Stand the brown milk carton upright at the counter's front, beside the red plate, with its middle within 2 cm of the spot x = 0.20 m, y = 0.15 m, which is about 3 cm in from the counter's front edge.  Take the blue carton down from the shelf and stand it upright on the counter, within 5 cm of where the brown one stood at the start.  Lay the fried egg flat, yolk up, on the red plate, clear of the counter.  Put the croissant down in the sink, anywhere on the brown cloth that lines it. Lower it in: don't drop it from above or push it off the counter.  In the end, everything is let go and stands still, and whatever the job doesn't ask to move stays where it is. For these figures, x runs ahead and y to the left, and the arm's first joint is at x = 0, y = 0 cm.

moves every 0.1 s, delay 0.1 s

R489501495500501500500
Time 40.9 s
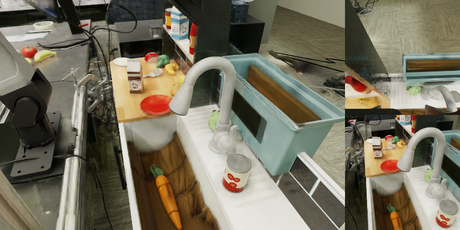C537 R511523363572567516523499403074

R478502489500503501500
R466510493500505502500
R456523500499506505500
R463531502498506508500
R467538510498508510500
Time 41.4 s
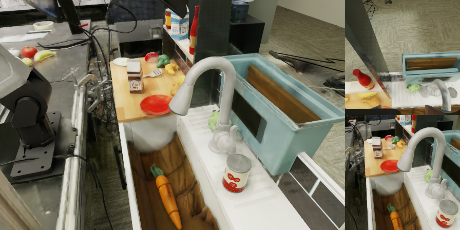C537 R503520362577562517521500402074

R469542511497511510500
R465545516497512511500
R465543515497513509500
R467541513496515508500
R468542511495515508500
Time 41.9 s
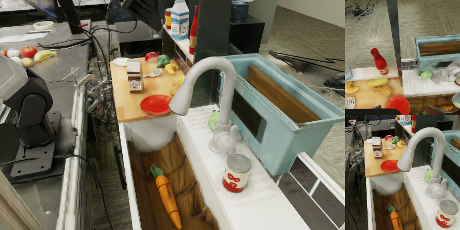C537 R492529373574565514518502402074

R468542510495515508500
R469543509494515508500
R469545509493515509500
R468545509493514508500
R468543509493514507500
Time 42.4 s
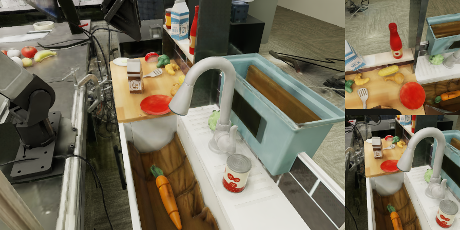C537 R481538385572568509509504400074

R468541508493513507500
R470539508493512507500
R473534507493510507500
R477528506494508506500
R481521505495506504500
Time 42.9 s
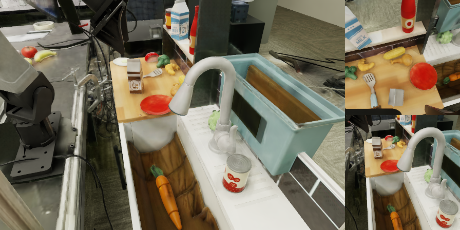C537 R469549395567574503501503400074

R488512501496505502500
R491511500496504502500
R493513499495504502500
R492515499494503502500
R492515498494502502500
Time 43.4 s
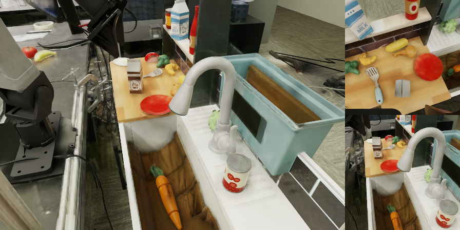C537 R465553399565576501496504400074

R493513497494502501500
R494513497494502501500
R494514498494501501500
R494513498494501501500
R495510497495501501500
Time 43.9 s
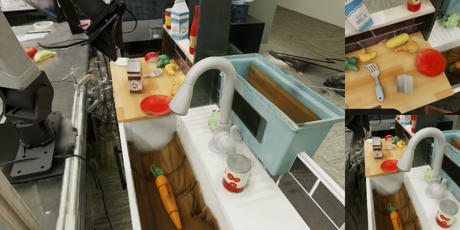C537 R464556401564577499495503400074

R497509496495501501500
R498507496496501501500
R498507496495501501500
R498507495495501501500
R498507495495501501500
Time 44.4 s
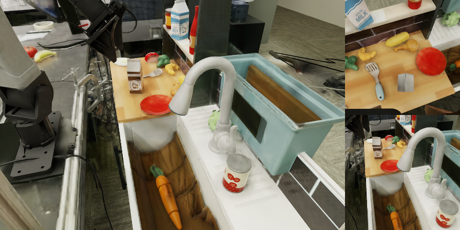C537 R463557402563577499494503400074

R497506494496500500500
R497503494497500500500
R498502494497500500500
R499502494
R500502496
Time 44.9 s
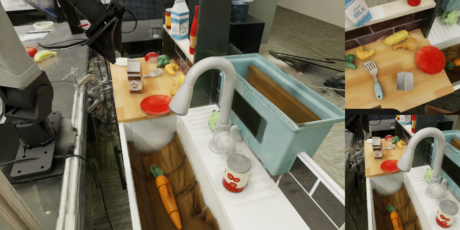C537 R462558401563578497494501400074

R500502497
R500501499
R500501499
hold
R510513500
R518522501
R521525502
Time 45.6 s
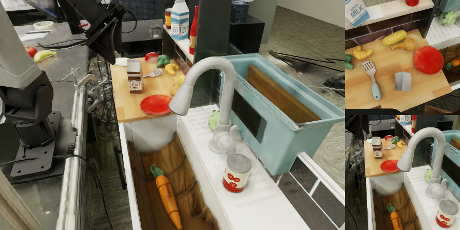C537 R463560400563577495493499400074

R522523505
R519517509504497499500
R517515510505497499500
R516514509504497500500
R513512509504497500500
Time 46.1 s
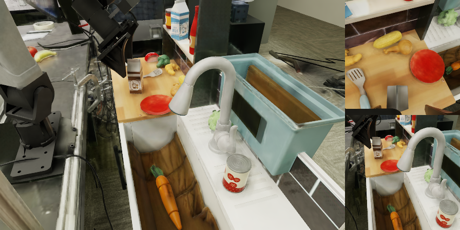C537 R470567398563577491491496400074

R511510509504497500500
R508510509504497501500
R508510508504497501500
R508511508503498501500
R507510507503498502500
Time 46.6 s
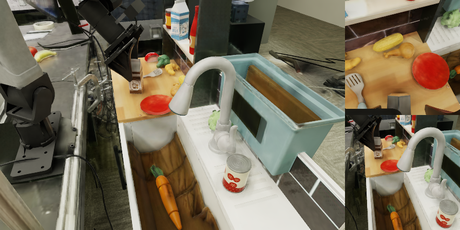C537 R473570398564576492491497400074

R505508508503498502500
R504505507504497502500
R502504506504497501500
R501504506503497501500
R501503506503498501500
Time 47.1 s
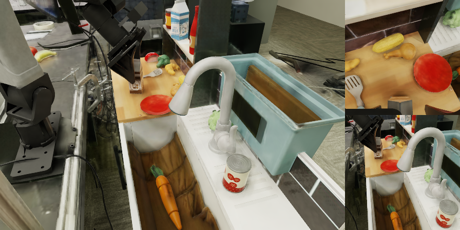C537 R475572398564576492492496400074

R502502506503498501500
R501502505503498501500
R501502503
R500501502
hold
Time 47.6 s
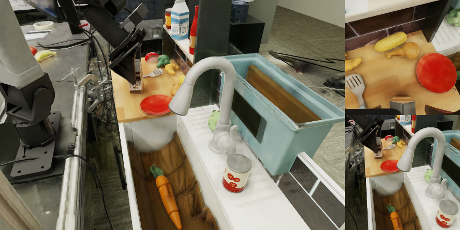C537 R475573400563577495493499400074

hold
hold
hold
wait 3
R500499499500500500460
R500499499500500500460
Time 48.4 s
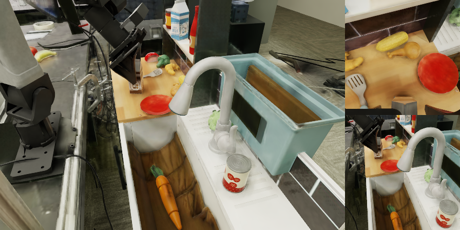C537 R475573400563577496494499400067

R500499499500500500460
R499499499500500500461
R500499500500500500467
R500499500500500500467
R499499500500500500467
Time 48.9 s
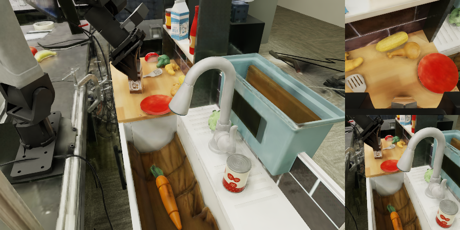C537 R475573400563577495494499400033

R500486499
R501474499499501501490
R494469491
R488468485
R480482476
R477494473498501501490
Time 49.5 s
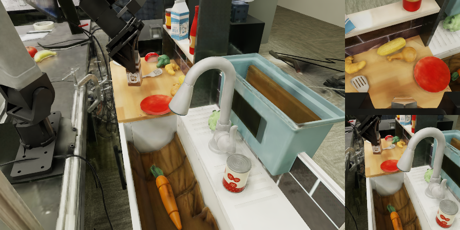C537 R474565398564577497494501400033

R476504474497501501490
R483514479495501501490
R491516487496502501490
R497516493497502500490
R499513498
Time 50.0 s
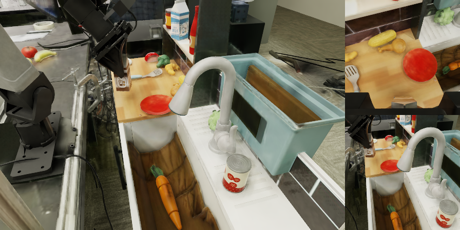C537 R468566391563578496495499400033

R501510502
R502510505
R502511505
R502513505
R502512505
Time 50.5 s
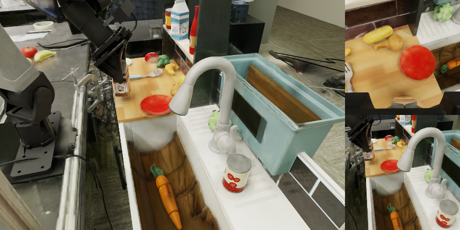C537 R467570389562578495495498400033

R502509506
R502506506
R502505505
R501505504
R501505504
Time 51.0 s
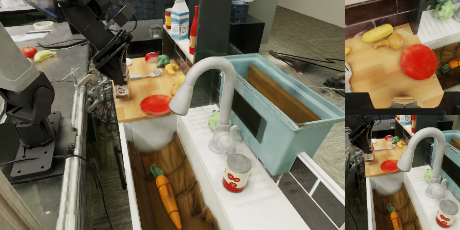C537 R467571390562578496495499400033

R501504504
R502503503
R502501502
R502500501
hold
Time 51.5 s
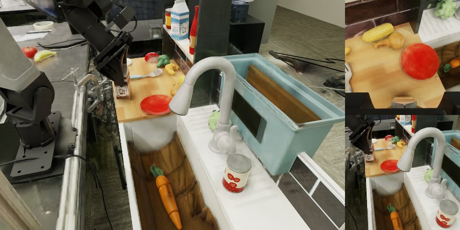C537 R467572391563578495493499400033

hold
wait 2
R499502499
R500505499
R500504499500500500539
R500503500500500500539
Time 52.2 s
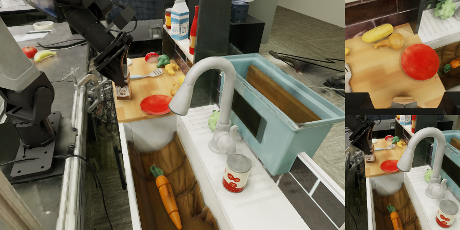C537 R467573390563577495493499400034

R500501501501500500537
R500500500500500500516
hold
hold
hold
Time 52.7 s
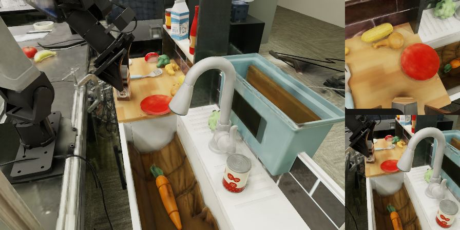C537 R467573391563577495493499400072

hold
R490482497
R480464494499502500500
R472453493
R472446492500504501500
R469462490498507504500
R466478489496509507500
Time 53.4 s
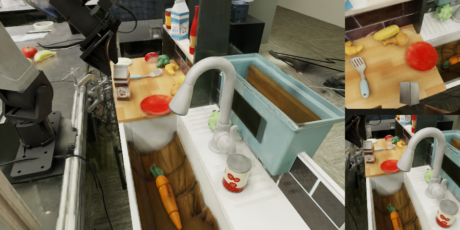C537 R459562394564577498495502400072

R470494502495510509500
R475504515495511511500
R481506522497510512500
R484504529500508511500
R486502535502507511500
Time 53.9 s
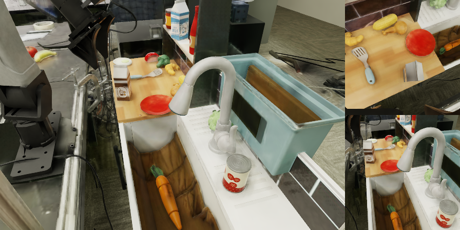C537 R451562401557582489484497401072

R488503540502506511500
R489502529501504509500
R490502529501504509500
R491502533501504509500
R491503542501504509500
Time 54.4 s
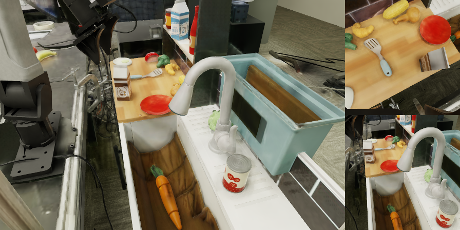C537 R449564414550585488480497402072

R492502530500503508500
R492501529500503508500
R492501530500504508500
R492502539500504508500
R493502527499503508500
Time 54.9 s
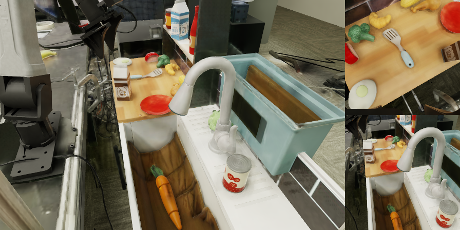C537 R448567430545588488477499403072

R494501525499503508500
R495500524499503507500
R497499530499503507500
R498501526499503507500
R498502517498503506500
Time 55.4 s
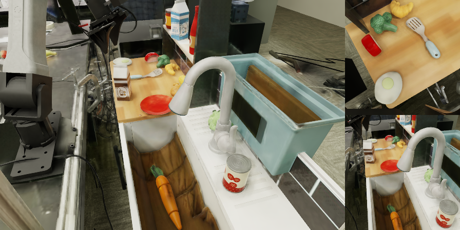C537 R447569446541591491475502403072

R498503509497503506500
R499503506497502505500
R499503505497502505500
R500502503497502505500
R500501503498502505500
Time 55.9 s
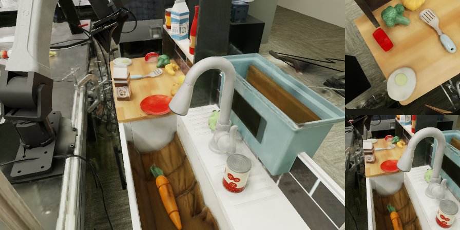C537 R447571453539592492474502403072

R501501502498502505500
R501501502498502505500
R501501502498502505500
R500501499497502504500
R499500497497502504500
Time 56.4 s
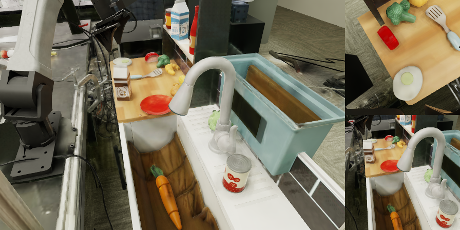C537 R447572456538592493474503404072

R499499495497502504500
R499498494497501504500
R499498495497501504500
R500498495497501504500
R500499495498501503500
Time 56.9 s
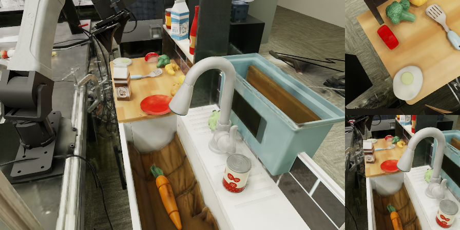C537 R447572456537593491473502404072

R500500495498501502500
R499501496
R499501498
hold
hold
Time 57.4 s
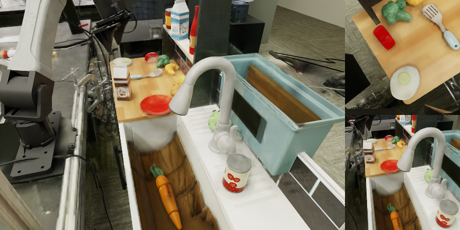C537 R447572455534593489472499404072

hold
R507509498498503494500
R513516496497506489500
R515517495497507488500
R517518493497506489500
R515516493498504491500
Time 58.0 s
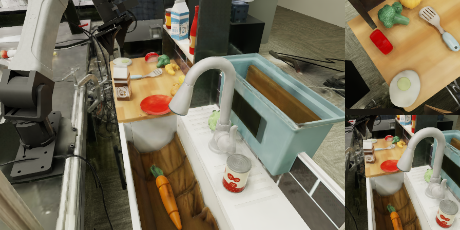C537 R449575454538591485467499406072

R514516495498502493500
R513514498500501493500
R512512502501501494500
R512512503502501494500
R513511505503501495500
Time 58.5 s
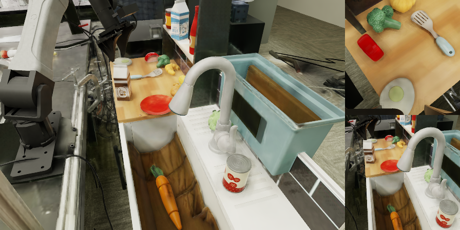C537 R451579450542589480465495406072

R513512505503501495500
R512511505503501496500
R510508506503500496500
R508507505503500496500
R507506505503499496500
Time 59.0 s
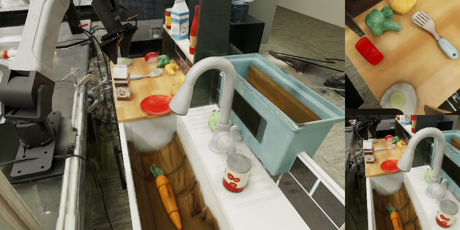C537 R453582450542588479464495407072

R507505505502499496500
R507503505502499496500
R506503505502499496500
R505504504502500497500
R504503503
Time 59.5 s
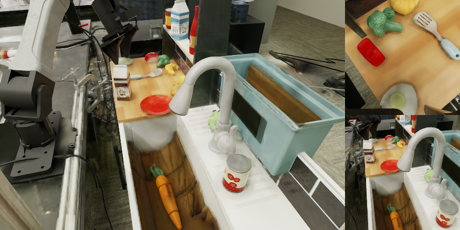C537 R454582451544588481464497407072

R502503501
R500502500
R499501498
R499500497
R499500497
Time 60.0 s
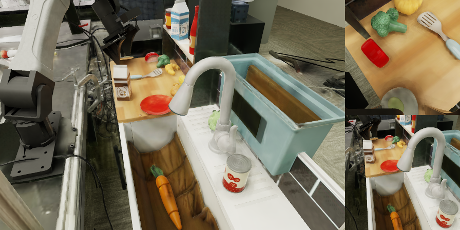C537 R455583452546587483464500407072

R499500497
R499500497
R499500497
R499500498
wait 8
R499496498
R499492498
R501486501
R503480504
R503481506
R502486507
R499492504
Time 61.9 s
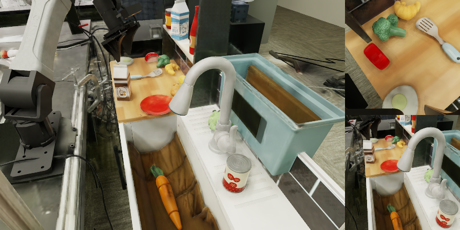C537 R456580452545587480463498407072

R498495505
R499495507503498500500
R499495508503498500500
R499495508503498500500
R500495508503499500500
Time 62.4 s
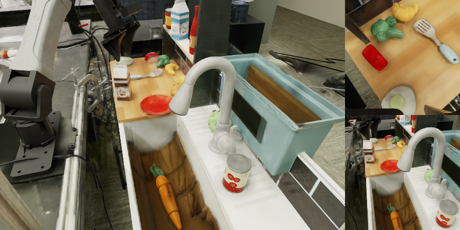C537 R456579451545587479463497407072

R500496506
R500498504
hold
hold
hold
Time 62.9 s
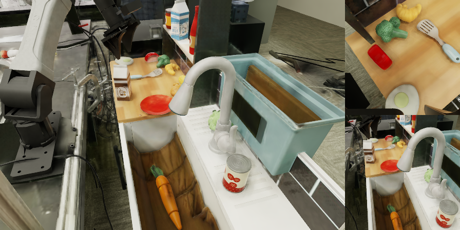C537 R456578453545587481463499407072

hold
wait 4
R501503500500503500500
R502506501500506500500
R501509500500506500500
R500510497500505500500
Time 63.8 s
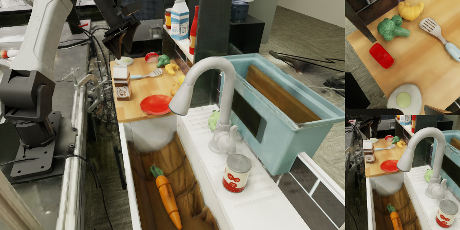C537 R456580454545587482463500407072

R500508495499504500500
R500509495499504500500
R500512494499503500500
R500512494499503500500
R500511494499503500500
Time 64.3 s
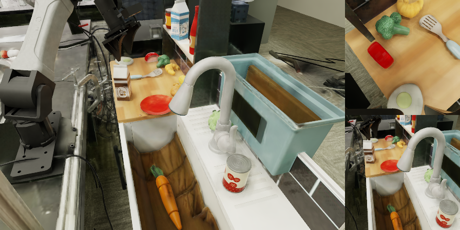C537 R456581454544587480462499408072

R501507498501503499500
R501506499501503499500
R501506499501503499500
R501505499501503499500
R501505499
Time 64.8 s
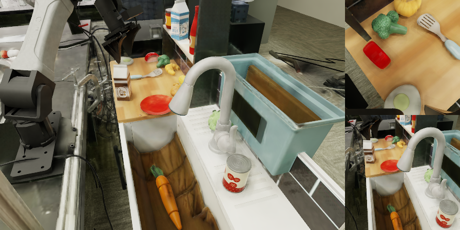C537 R456582453544587479461498408072

R501502500
hold
hold
hold
hold
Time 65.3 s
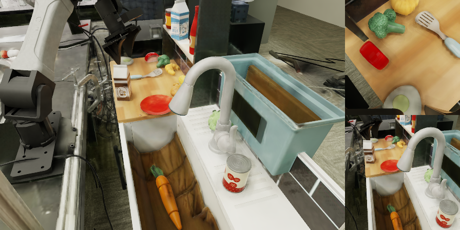C537 R456583453544587479459499409072

hold
R500501499
R500504500
R500503500
R500502500
R501503500500500500473
R500503500500500500473
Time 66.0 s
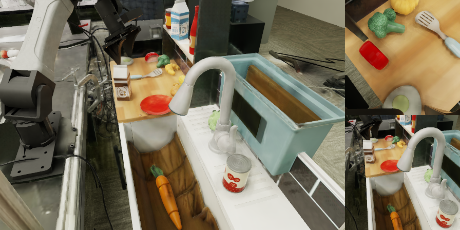C537 R455584453544587479459498409068

R501502502501500500482
R501502501501500500483
R501502501500500500484
R501502501500500500484
R501502501
R501502501
R501502501
R501502501
R501502501
R501502501
R501502501
R501502501
R501502501
R500502501
R501502501
R504488498501498499490
R508474496501496498490
R517465483501488497490
R525457471501480496490
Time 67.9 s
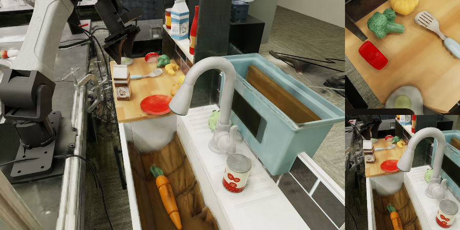C537 R456584452544587480461498408062

R529453463501474495490
R531453466502471495490
R522463486505475495490
R518469487504474495490
R517473483503472496490
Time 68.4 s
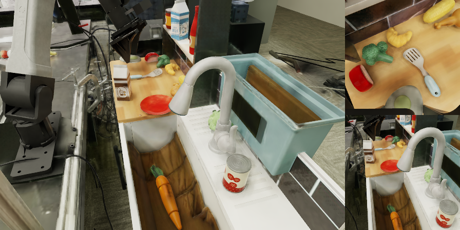C537 R466574437548587488482496402062

R513476483502477496490
R517472480503476497490
R518471481505474497490
R511475483503477498490
R512474481503475498490
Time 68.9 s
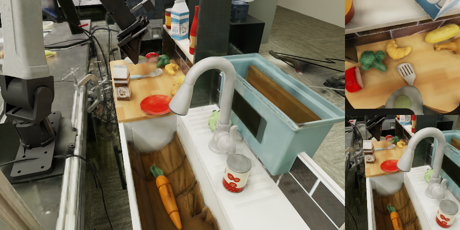C537 R473571426551586500507496400062

R513475480503472498490
R507479481502476499490
R511478478502475498490
R513479478503472497490
R507483481502475498490
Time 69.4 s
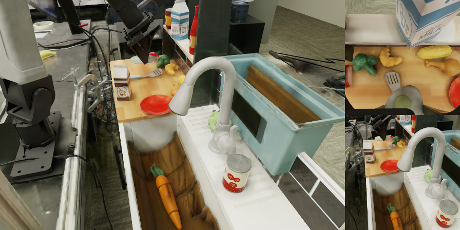C537 R479566416550586513529497404062

R510482478502474497490
R512482477502471496490
R506485481502475497490
R507487477501473497490
R508489476502470496490
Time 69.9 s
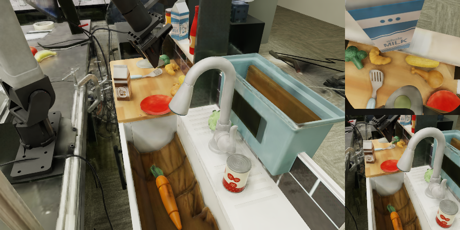C537 R486564405546585524550497413062

R506495470501466497490
R507497466501465497490
R504501471501462497490
R500505474502461497490
R497511476501461498490
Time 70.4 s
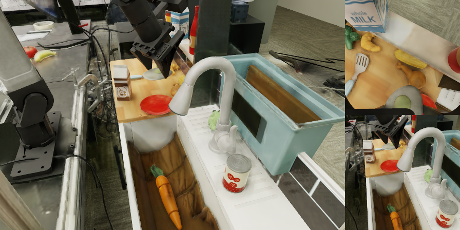C537 R492566390536586536573498432062

R495512478500463498490
R494509486500469498490
R491514490499476500490
R487519492498481502490
R486520492498486503490
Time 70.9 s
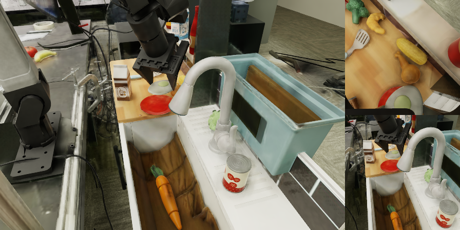C537 R494571382525586545590496457062

R489516494498489502490
R493509496499491501490
R496507499500493499490
R496507500501494499490
R496508500501495499490
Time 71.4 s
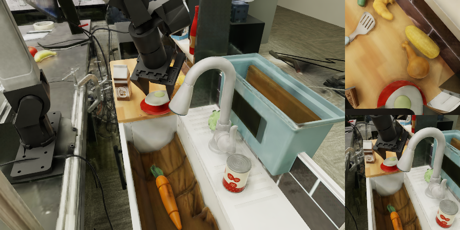C537 R492577379519588545594498465062

R496508501501495499490
R497507501501496499490
R497504502501496499490
R497501502501496499490
R497499502501496499490
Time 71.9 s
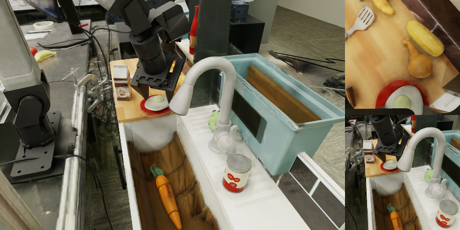C537 R492580379518588545594498466062

R496499502501496499490
R496499501501496500490
R496499501501497500490
R496499501
R496499500
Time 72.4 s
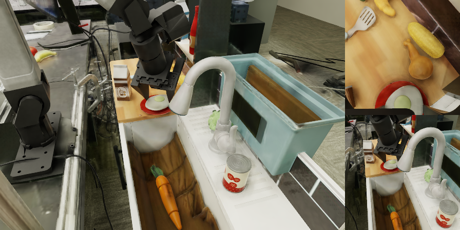C537 R492580379518587546595498468062

R497499500
R498498500
R499497500
R500497500
R500497500
R500497500
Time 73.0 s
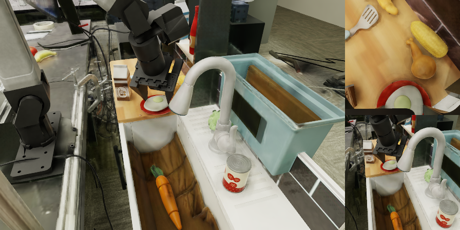C537 R491581379517587546595498469062

R500498500
hold
hold
hold
R499500499499500500514
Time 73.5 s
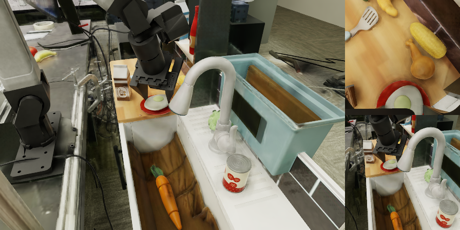C537 R492580379517587546595498469062

R499500499499500500510
R499500499499500500508
hold
hold
hold
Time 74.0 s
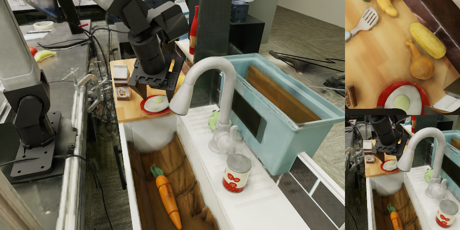C537 R491580379517587546595498469069

hold
R497486494499500501500
R494472489499500502500
R495462493500502501500
R500457500501503500500
R502462517504507500500
R502468529507511501500
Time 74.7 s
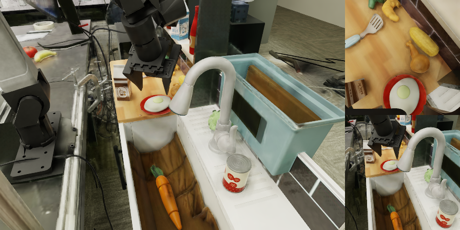C537 R490570378518587546594497467069

R501476540511516501500
R503479545514521500500
R510483536512519497500
R516485537515521495500
R519490537516523494500
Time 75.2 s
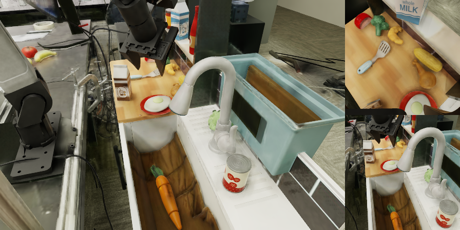C537 R487563390523582552589503455069

R518496540518525493500
R519499542520525492500
R520501542521527490500
R522501542522528489500
R521502543522528487500
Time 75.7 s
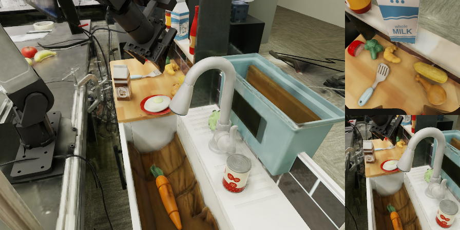C537 R488566402540573555576507435069

R520504542521528486500
R516509540518527486500
R514508536516526486500
R513504531515523487500
R515497521514519489500
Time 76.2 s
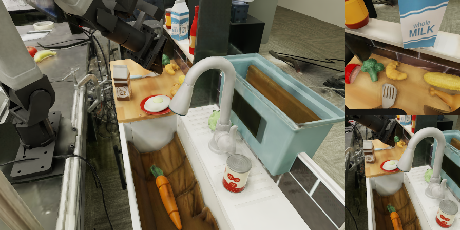C537 R487574416564558551558507419069

R516496516512516491500
R515498515510513492500
R511503515508510494500
R508504515507508495500
R508501515507508495500
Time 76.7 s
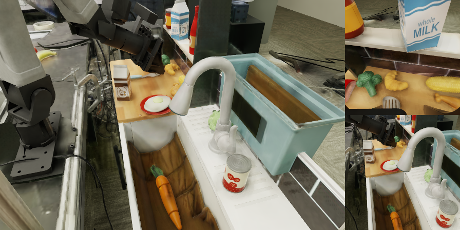C537 R490575419574550545548508413069

R508500516508507495500
R508499517508506495500
R508498518508506495500
R507496517508505496500
R507493516508504496500
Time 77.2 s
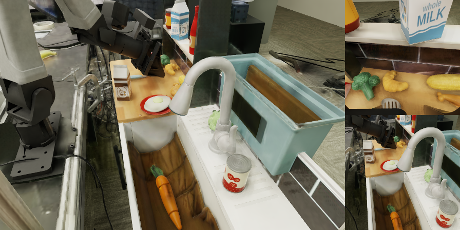C537 R490579421578547541544506410069

R507491515508503497500
R507491515507502497500
R506492514507502498500
R505493514506501498500
R504494512506501499500
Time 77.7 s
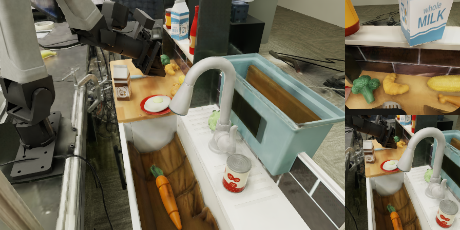C537 R491578422580545540542508409069

R502496508504500499500
R501498504
hold
hold
hold
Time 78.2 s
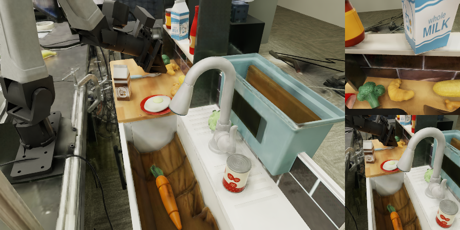C537 R492576425581541542541511410069

hold
R507506503498503500500
R512509507497505500500
R515511508496506500500
R513510504497505500500
R511510499497504501500
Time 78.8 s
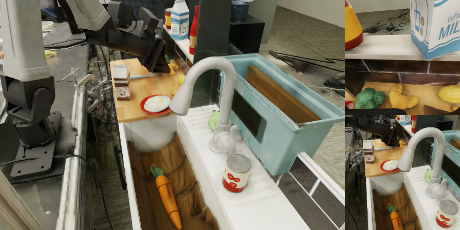C537 R495578429582541539538511408069

R509510497497503501500
R509509497497502501500
R508507497497502501500
R509506496
R510506496
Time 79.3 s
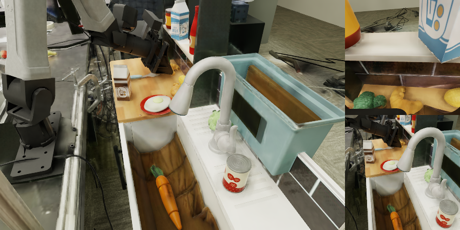C537 R497580431583542537537510408069

R510507496
R508507495
R505506495
R503504495
R503503496
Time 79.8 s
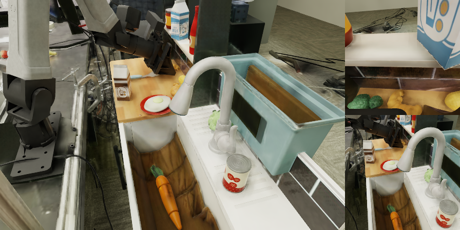C537 R500581431583542536535509407069

R503503496
R503503496
R502503496
R500503497
R499503499
R498503499
R498503499
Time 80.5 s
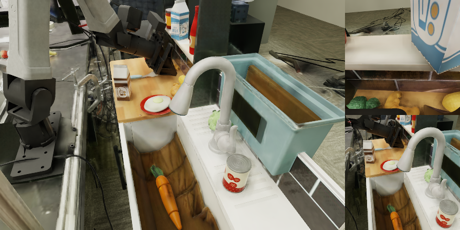C537 R501581430584542535535509407069

R499503499
R499503499
R499502498
R499502498
R499502499
R499501499
hold
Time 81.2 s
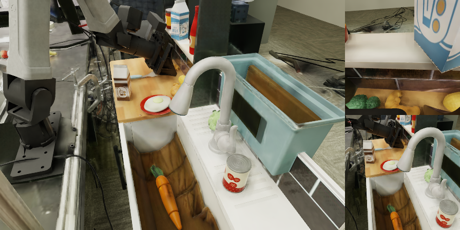C537 R500582430583543536536508407069

hold
hold
hold
hold
R500499500501500499460
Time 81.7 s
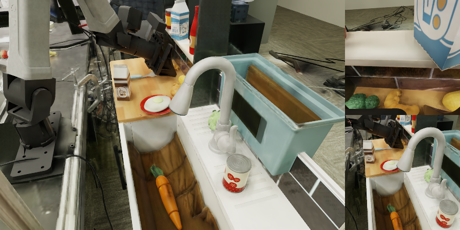C537 R500582430583543535536508407069

R500499500501500499460
R500499500501500499460
R500499500501500499460
R501499500501500499460
R501499500501500500460
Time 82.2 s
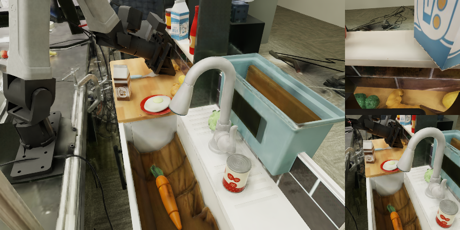C537 R500582430583543535536508407051

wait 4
R494493493500500501490
R488486486499499502490
R486481473497499505490
R487476464496498507490
R490480467496499507490
R491488461493499509490
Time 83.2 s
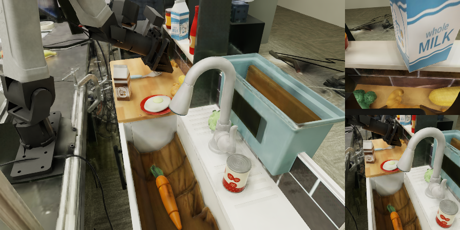C537 R498575423582544536536509407051

R489497456490497512490
R488500449488496514490
R489501458490497512490
R486502460490497511490
R483504458489496512490
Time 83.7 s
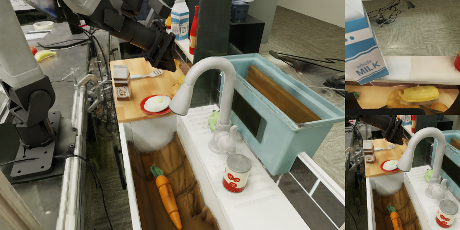C537 R500569409579552533533509406051

R483502451489496513490
R486501458490498510490
R485504459491497510490
R483509457490497510490
R483509450490497511490
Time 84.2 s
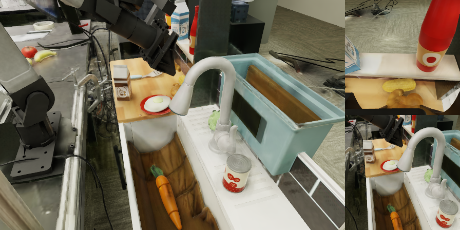C537 R499566395574560530534505406051

R485506458491498509490
R485508461492497508490
R484513460492497508490
R485516454492497508490
R486513462493498507490
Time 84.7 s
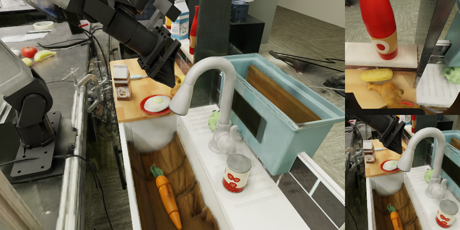C537 R499566378571566524531501405051

R487515467494497506490
R488519467494496505490
R489523461494497505490
R491516471495497503490
R494517480497495500490
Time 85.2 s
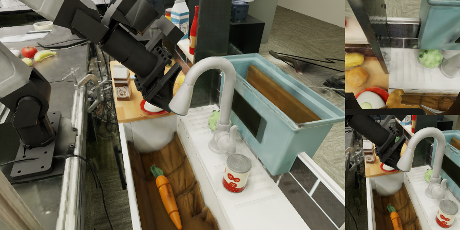C537 R498573362568572516527496404051

R497521484498494498490
R499526480498496497490
R501532483498496496490
R504534490499494495490
R507529495500494493490
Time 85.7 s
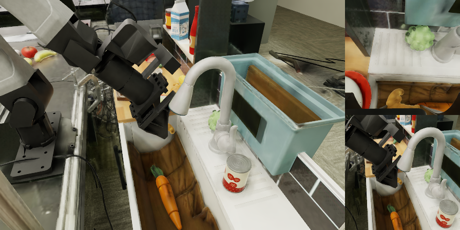C537 R494588352565575515530493405051

R512527499501492491490
R517525502501491489490
R520519504502488488490
R522510505504486487490
R525498508506484485490
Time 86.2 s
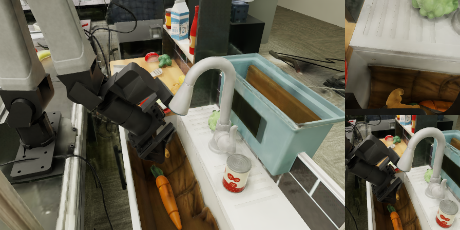C537 R493603350562576521537495407051

R524494511507482484490
R519499513509478486490
R516504512509476488490
R514502510507480490490
R516496510508478488490
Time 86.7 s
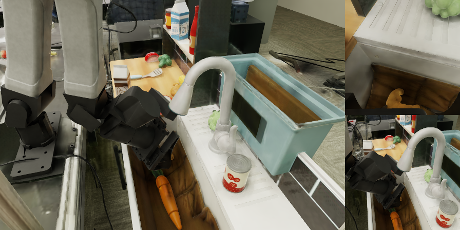C537 R495608351562568540553501415051

R514494507509476488490
R509497508509473492490
R504499510507472496490
R502499511504478498490
R499501513503484499490
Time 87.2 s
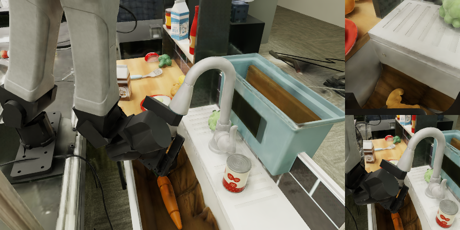C537 R498608352554558561572504431051

R498502513502488500490
R498504513502491501490
R498504511501493502490
R499503508501495502490
R501502505500497502490
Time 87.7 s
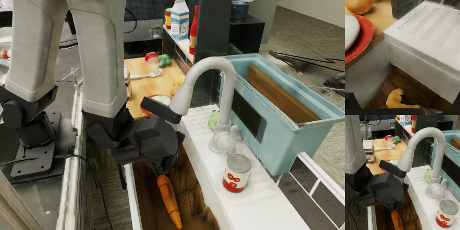C537 R498609355548556568580505440051

R501501504500497502490
R501501504
R501501504
R501501503
R502500501
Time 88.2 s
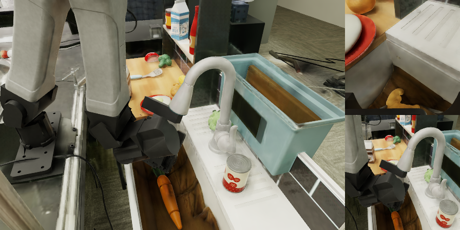C537 R497610356545557569581506442051

R502500500
R502500499
R502500499
R502500499
R502500499
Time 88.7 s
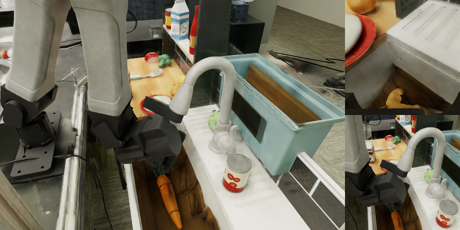C537 R497610356544557570582507443051

R502500499
R502500499
R502500499
R502499499
R502499499
R502499499
R502499499
R502499499500501499515
R502499499500501499515
R502499499500501499515
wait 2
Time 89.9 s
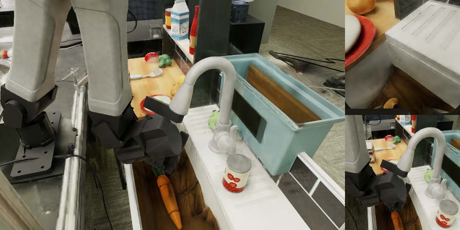C537 R498610356544556570582506443066

hold
R500497502501503498500
R502493504502505496500
R503489503503506495500
R504486500504508494500
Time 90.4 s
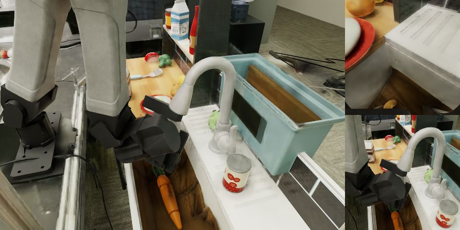C537 R499608357549554569580503441066

R504483499503509494500
R502480499502511494500
R502475500501512496500
R502469501500512496500
R498463498499510498500
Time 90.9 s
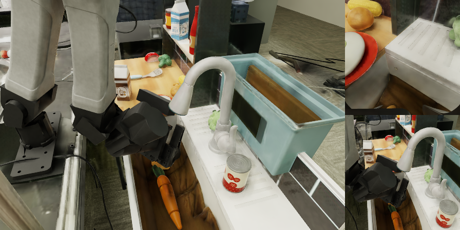C537 R500601357559549564574498433066

R490462494498510501500
R477464493498508506500
R462472495499506513500
R453477500500505517500
R445484504501505522500
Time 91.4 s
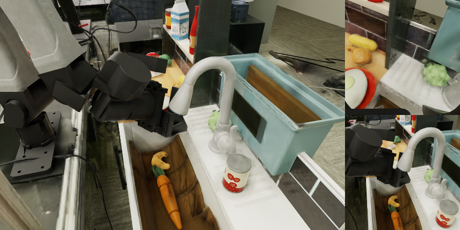C537 R502579355571542557568482429066

R447484514501506525500
R452480522501507525500
R459476533501507525506
R465476534500511525506
R472477536499513524500
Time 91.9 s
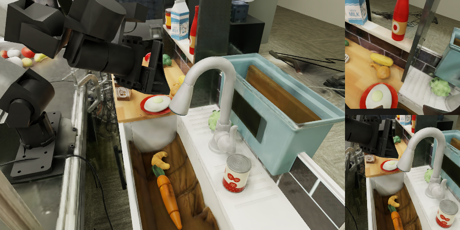C537 R492560366568547557569485429070

R479476534497516522500
R488476533496517520500
R496476533495518518500
R501480533495517515500
R503481534495515513500
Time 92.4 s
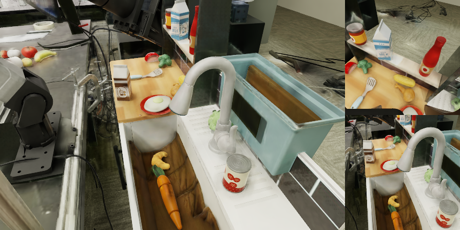C537 R490541392562557554568496427072

R506479534496511510500
R510477536496509508500
R507487524496506507500
R502497512496504507500
R498506500495503507500
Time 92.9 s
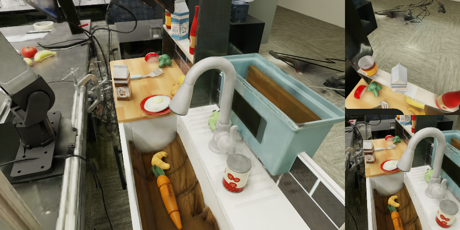C537 R496529409563557552564499423072

R496509498495502507500
R496508499495501506500
R495507499496501506500
R495506499496500505500
R495505499496500505500
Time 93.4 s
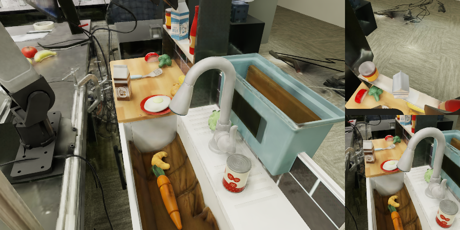C537 R498527412563558552564499423072

R495506500496500505500
R494507498496500505500
R492509496496500506500
R492510494496501506500
R492510493496501506500
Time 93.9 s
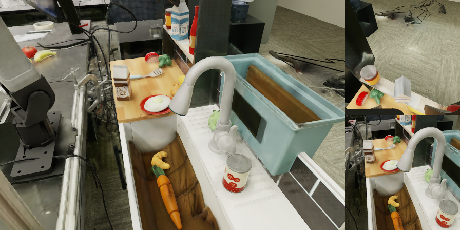C537 R499526414563557552564499424072

R492510493496501506500
R492510493496501506500
R493509494496500505500
R494508495497500504500
R495505497498500503500
R497503498
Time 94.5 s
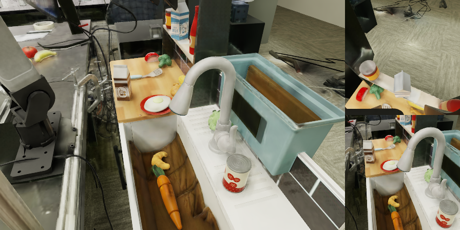C537 R497528413561561550564499423072

hold
hold
R500499502
R500498502
R500499501
R501498501
R501499501
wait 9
R510506509500499499500
R518512515501499498500
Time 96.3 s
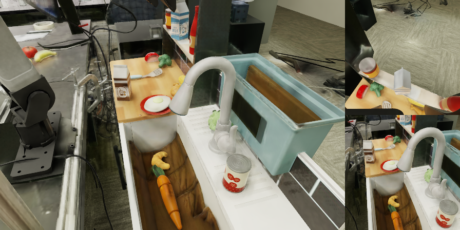C537 R497529413560563549564499423072

R521514518
R520512516502499498500
R517508514502498497500
R516506512502499497500
R515505510502499497500
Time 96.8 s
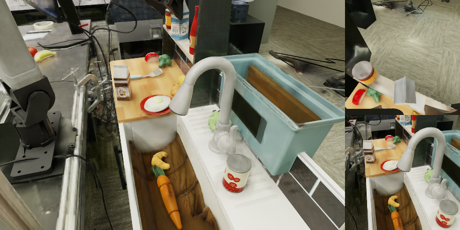C537 R502536418559564549564500423072

R513503508501499497500
R512501507501499497500
R512500507501499497500
R512500507501499497500
R512500506501499497500
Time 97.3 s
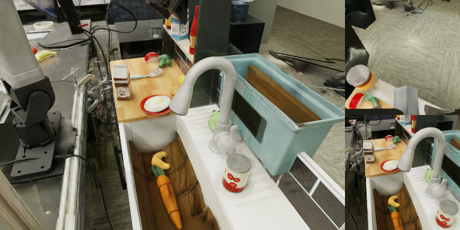C537 R504539421559564549564500423072

R511500505501499497500
R510498504501499497500
R508497503501498497500
R507496502501498497500
R506496501501498497500
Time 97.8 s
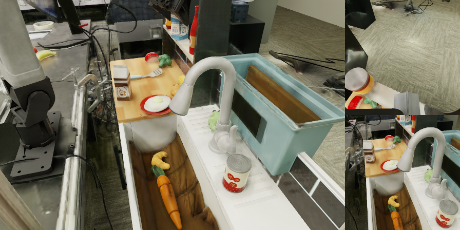C537 R506540422559564549564500423072

R506496501501499498500
R505497501
R505497501
R503498501
R502499501
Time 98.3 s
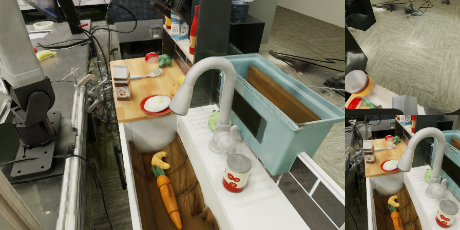C537 R507539422560563550564499423072

hold
hold
hold
hold
R499500500500500500460
R500500500500500500460
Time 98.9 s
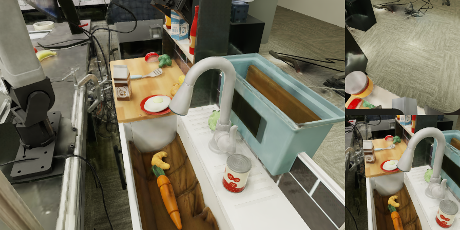C537 R507539422560562550565499424065

R500500499500500500460
R499500499500500500463
R499500500500500500468
R499500500500500500468
R499500500500500500468
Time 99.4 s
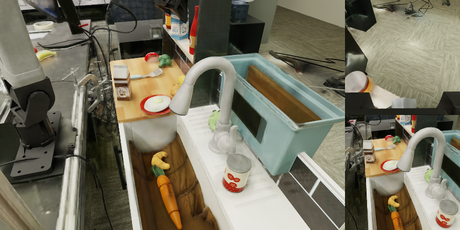C537 R508539422560562550565499424032

R496490497
R492480494499501501490
R481475488
R469475481499503501490
R455489474498507502490
R448500472498511502490
R454515471496513504490
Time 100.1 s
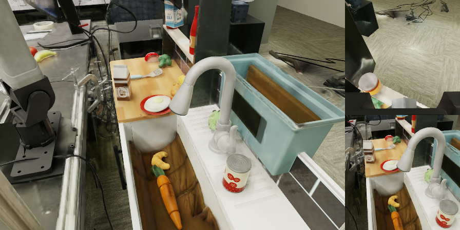C537 R501529421563558553565500424032

R466529471495519506490
R477535471495526505490
R482537472496530504490
R485535474497532503490
R488531475498533501490
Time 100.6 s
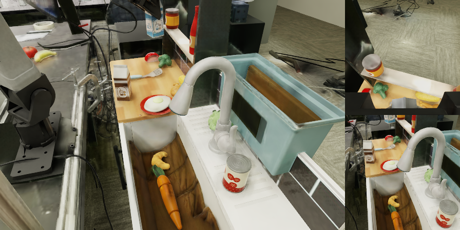C537 R489536418569560539549500413032

R490533475497534501490
R488539475496534501490
R487542473495534502490
R486539472496533501490
R486535472497533499490
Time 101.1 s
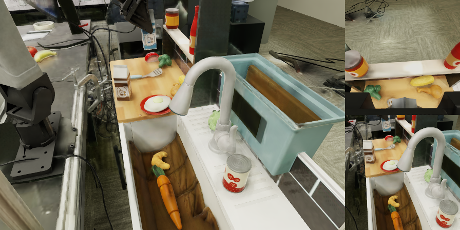C537 R485546416578561515517502401032

R486531473497533499490
R486526476498532498490
R487523480499532498490
R487522481500531498490
R491514482499523498490
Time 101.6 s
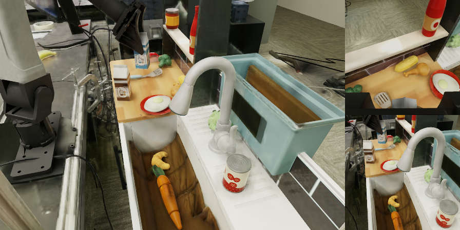C537 R479559413576563485481500402032

R493513482499517498490
R495510484498512498490
R495512489498509498490
R495512491498507499490
R495509492498505499490
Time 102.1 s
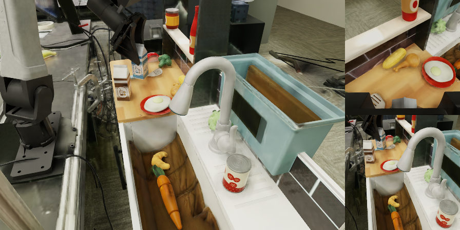C537 R478566411572564473463501407032

R496507493498504499490
R495509492497503499490
R495510492496502499490
R495511492497501500490
R495510491497501500490
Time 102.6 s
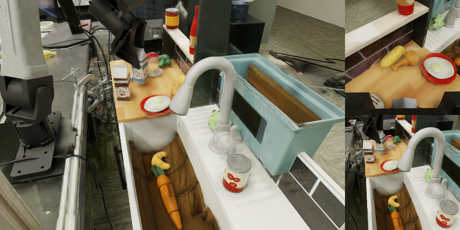C537 R478569411571564470460502408032

R495508490496501500490
R495508490496501500490
R496507491497501500490
R496506491497501500490
R496506491497500500490
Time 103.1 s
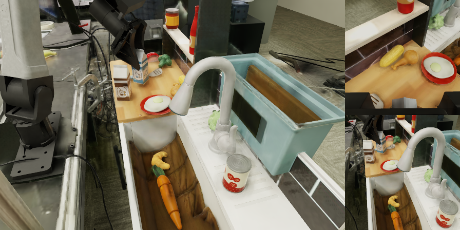C537 R478570411571564470460502409032

R496505492497500500490
R497503494
R499501497
R500500498
hold
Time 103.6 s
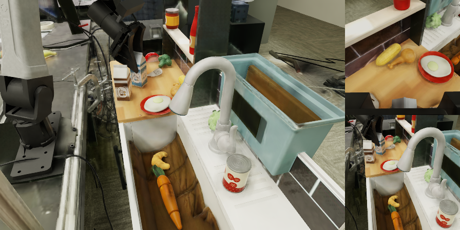C537 R476571409571563469459500409032

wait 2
R501501499
R501503499
R501503500500500499532
R501501500500500499532
R501500501500500499531
R501500501500500499510
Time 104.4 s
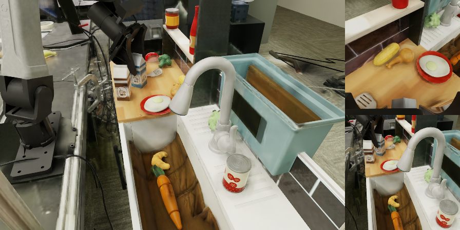C537 R476572408571563468459499409060

hold
hold
hold
hold
R490490503500501500500
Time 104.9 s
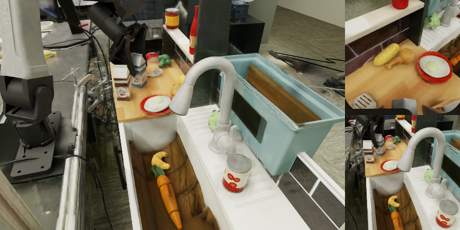C537 R476572408571562468459499409064

R479481504499502501500
R467478510500502502500
R461478512500502503500
R468486505499503504500
R471488503499502505507
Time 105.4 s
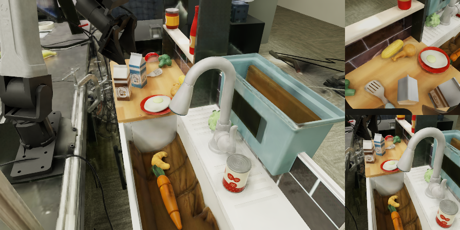C537 R467567414573562471462502408064

R474486503499502505507
R492478501500501504507
R509474496500501503500
R520476488499502502500
R522475486
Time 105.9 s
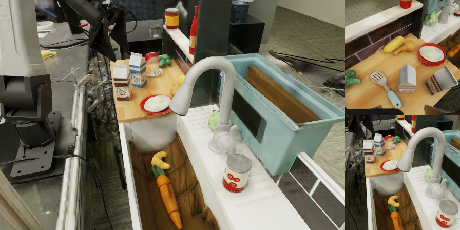C537 R463564415572562470461501408072

R518473490
R514475492501499500500
R511478494
R510481495
R510480495
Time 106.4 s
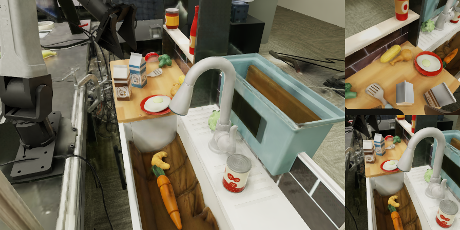C537 R469560412571562467459499409072

R512480495
R512480496
R509482497503500499500
R506484499503499499500
R504485501503499500500
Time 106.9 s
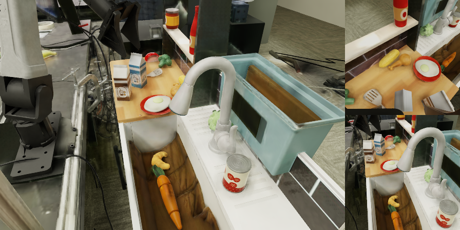C537 R472558410571562466459497409072

R504485501503499500500
R504485501504499500500
R503485501504499500500
R503487501504500500500
R503491502
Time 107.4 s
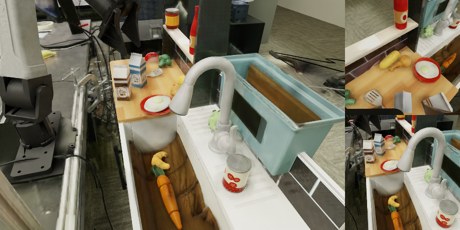C537 R472556410571562467460498409072

R501496502
hold
hold
hold
hold
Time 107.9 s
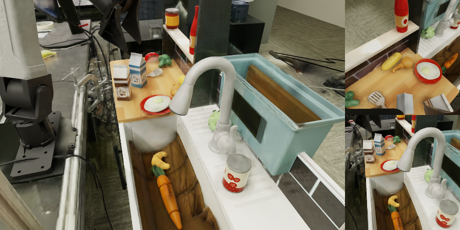C537 R473554410572562469460500409072

hold
hold
hold
hold
hold
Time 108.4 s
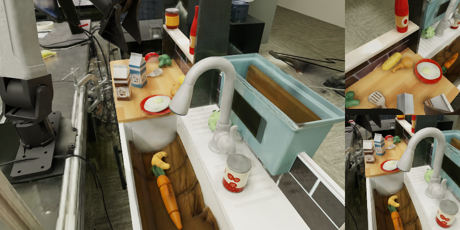C537 R473554410572562469460501409072

hold
hold
hold
hold
hold
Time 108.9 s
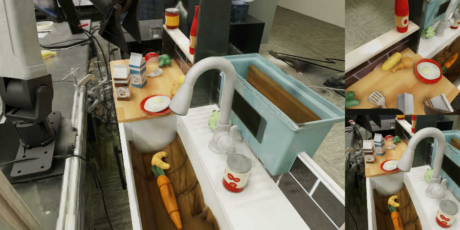C537 R473554410572563469460501409072

done
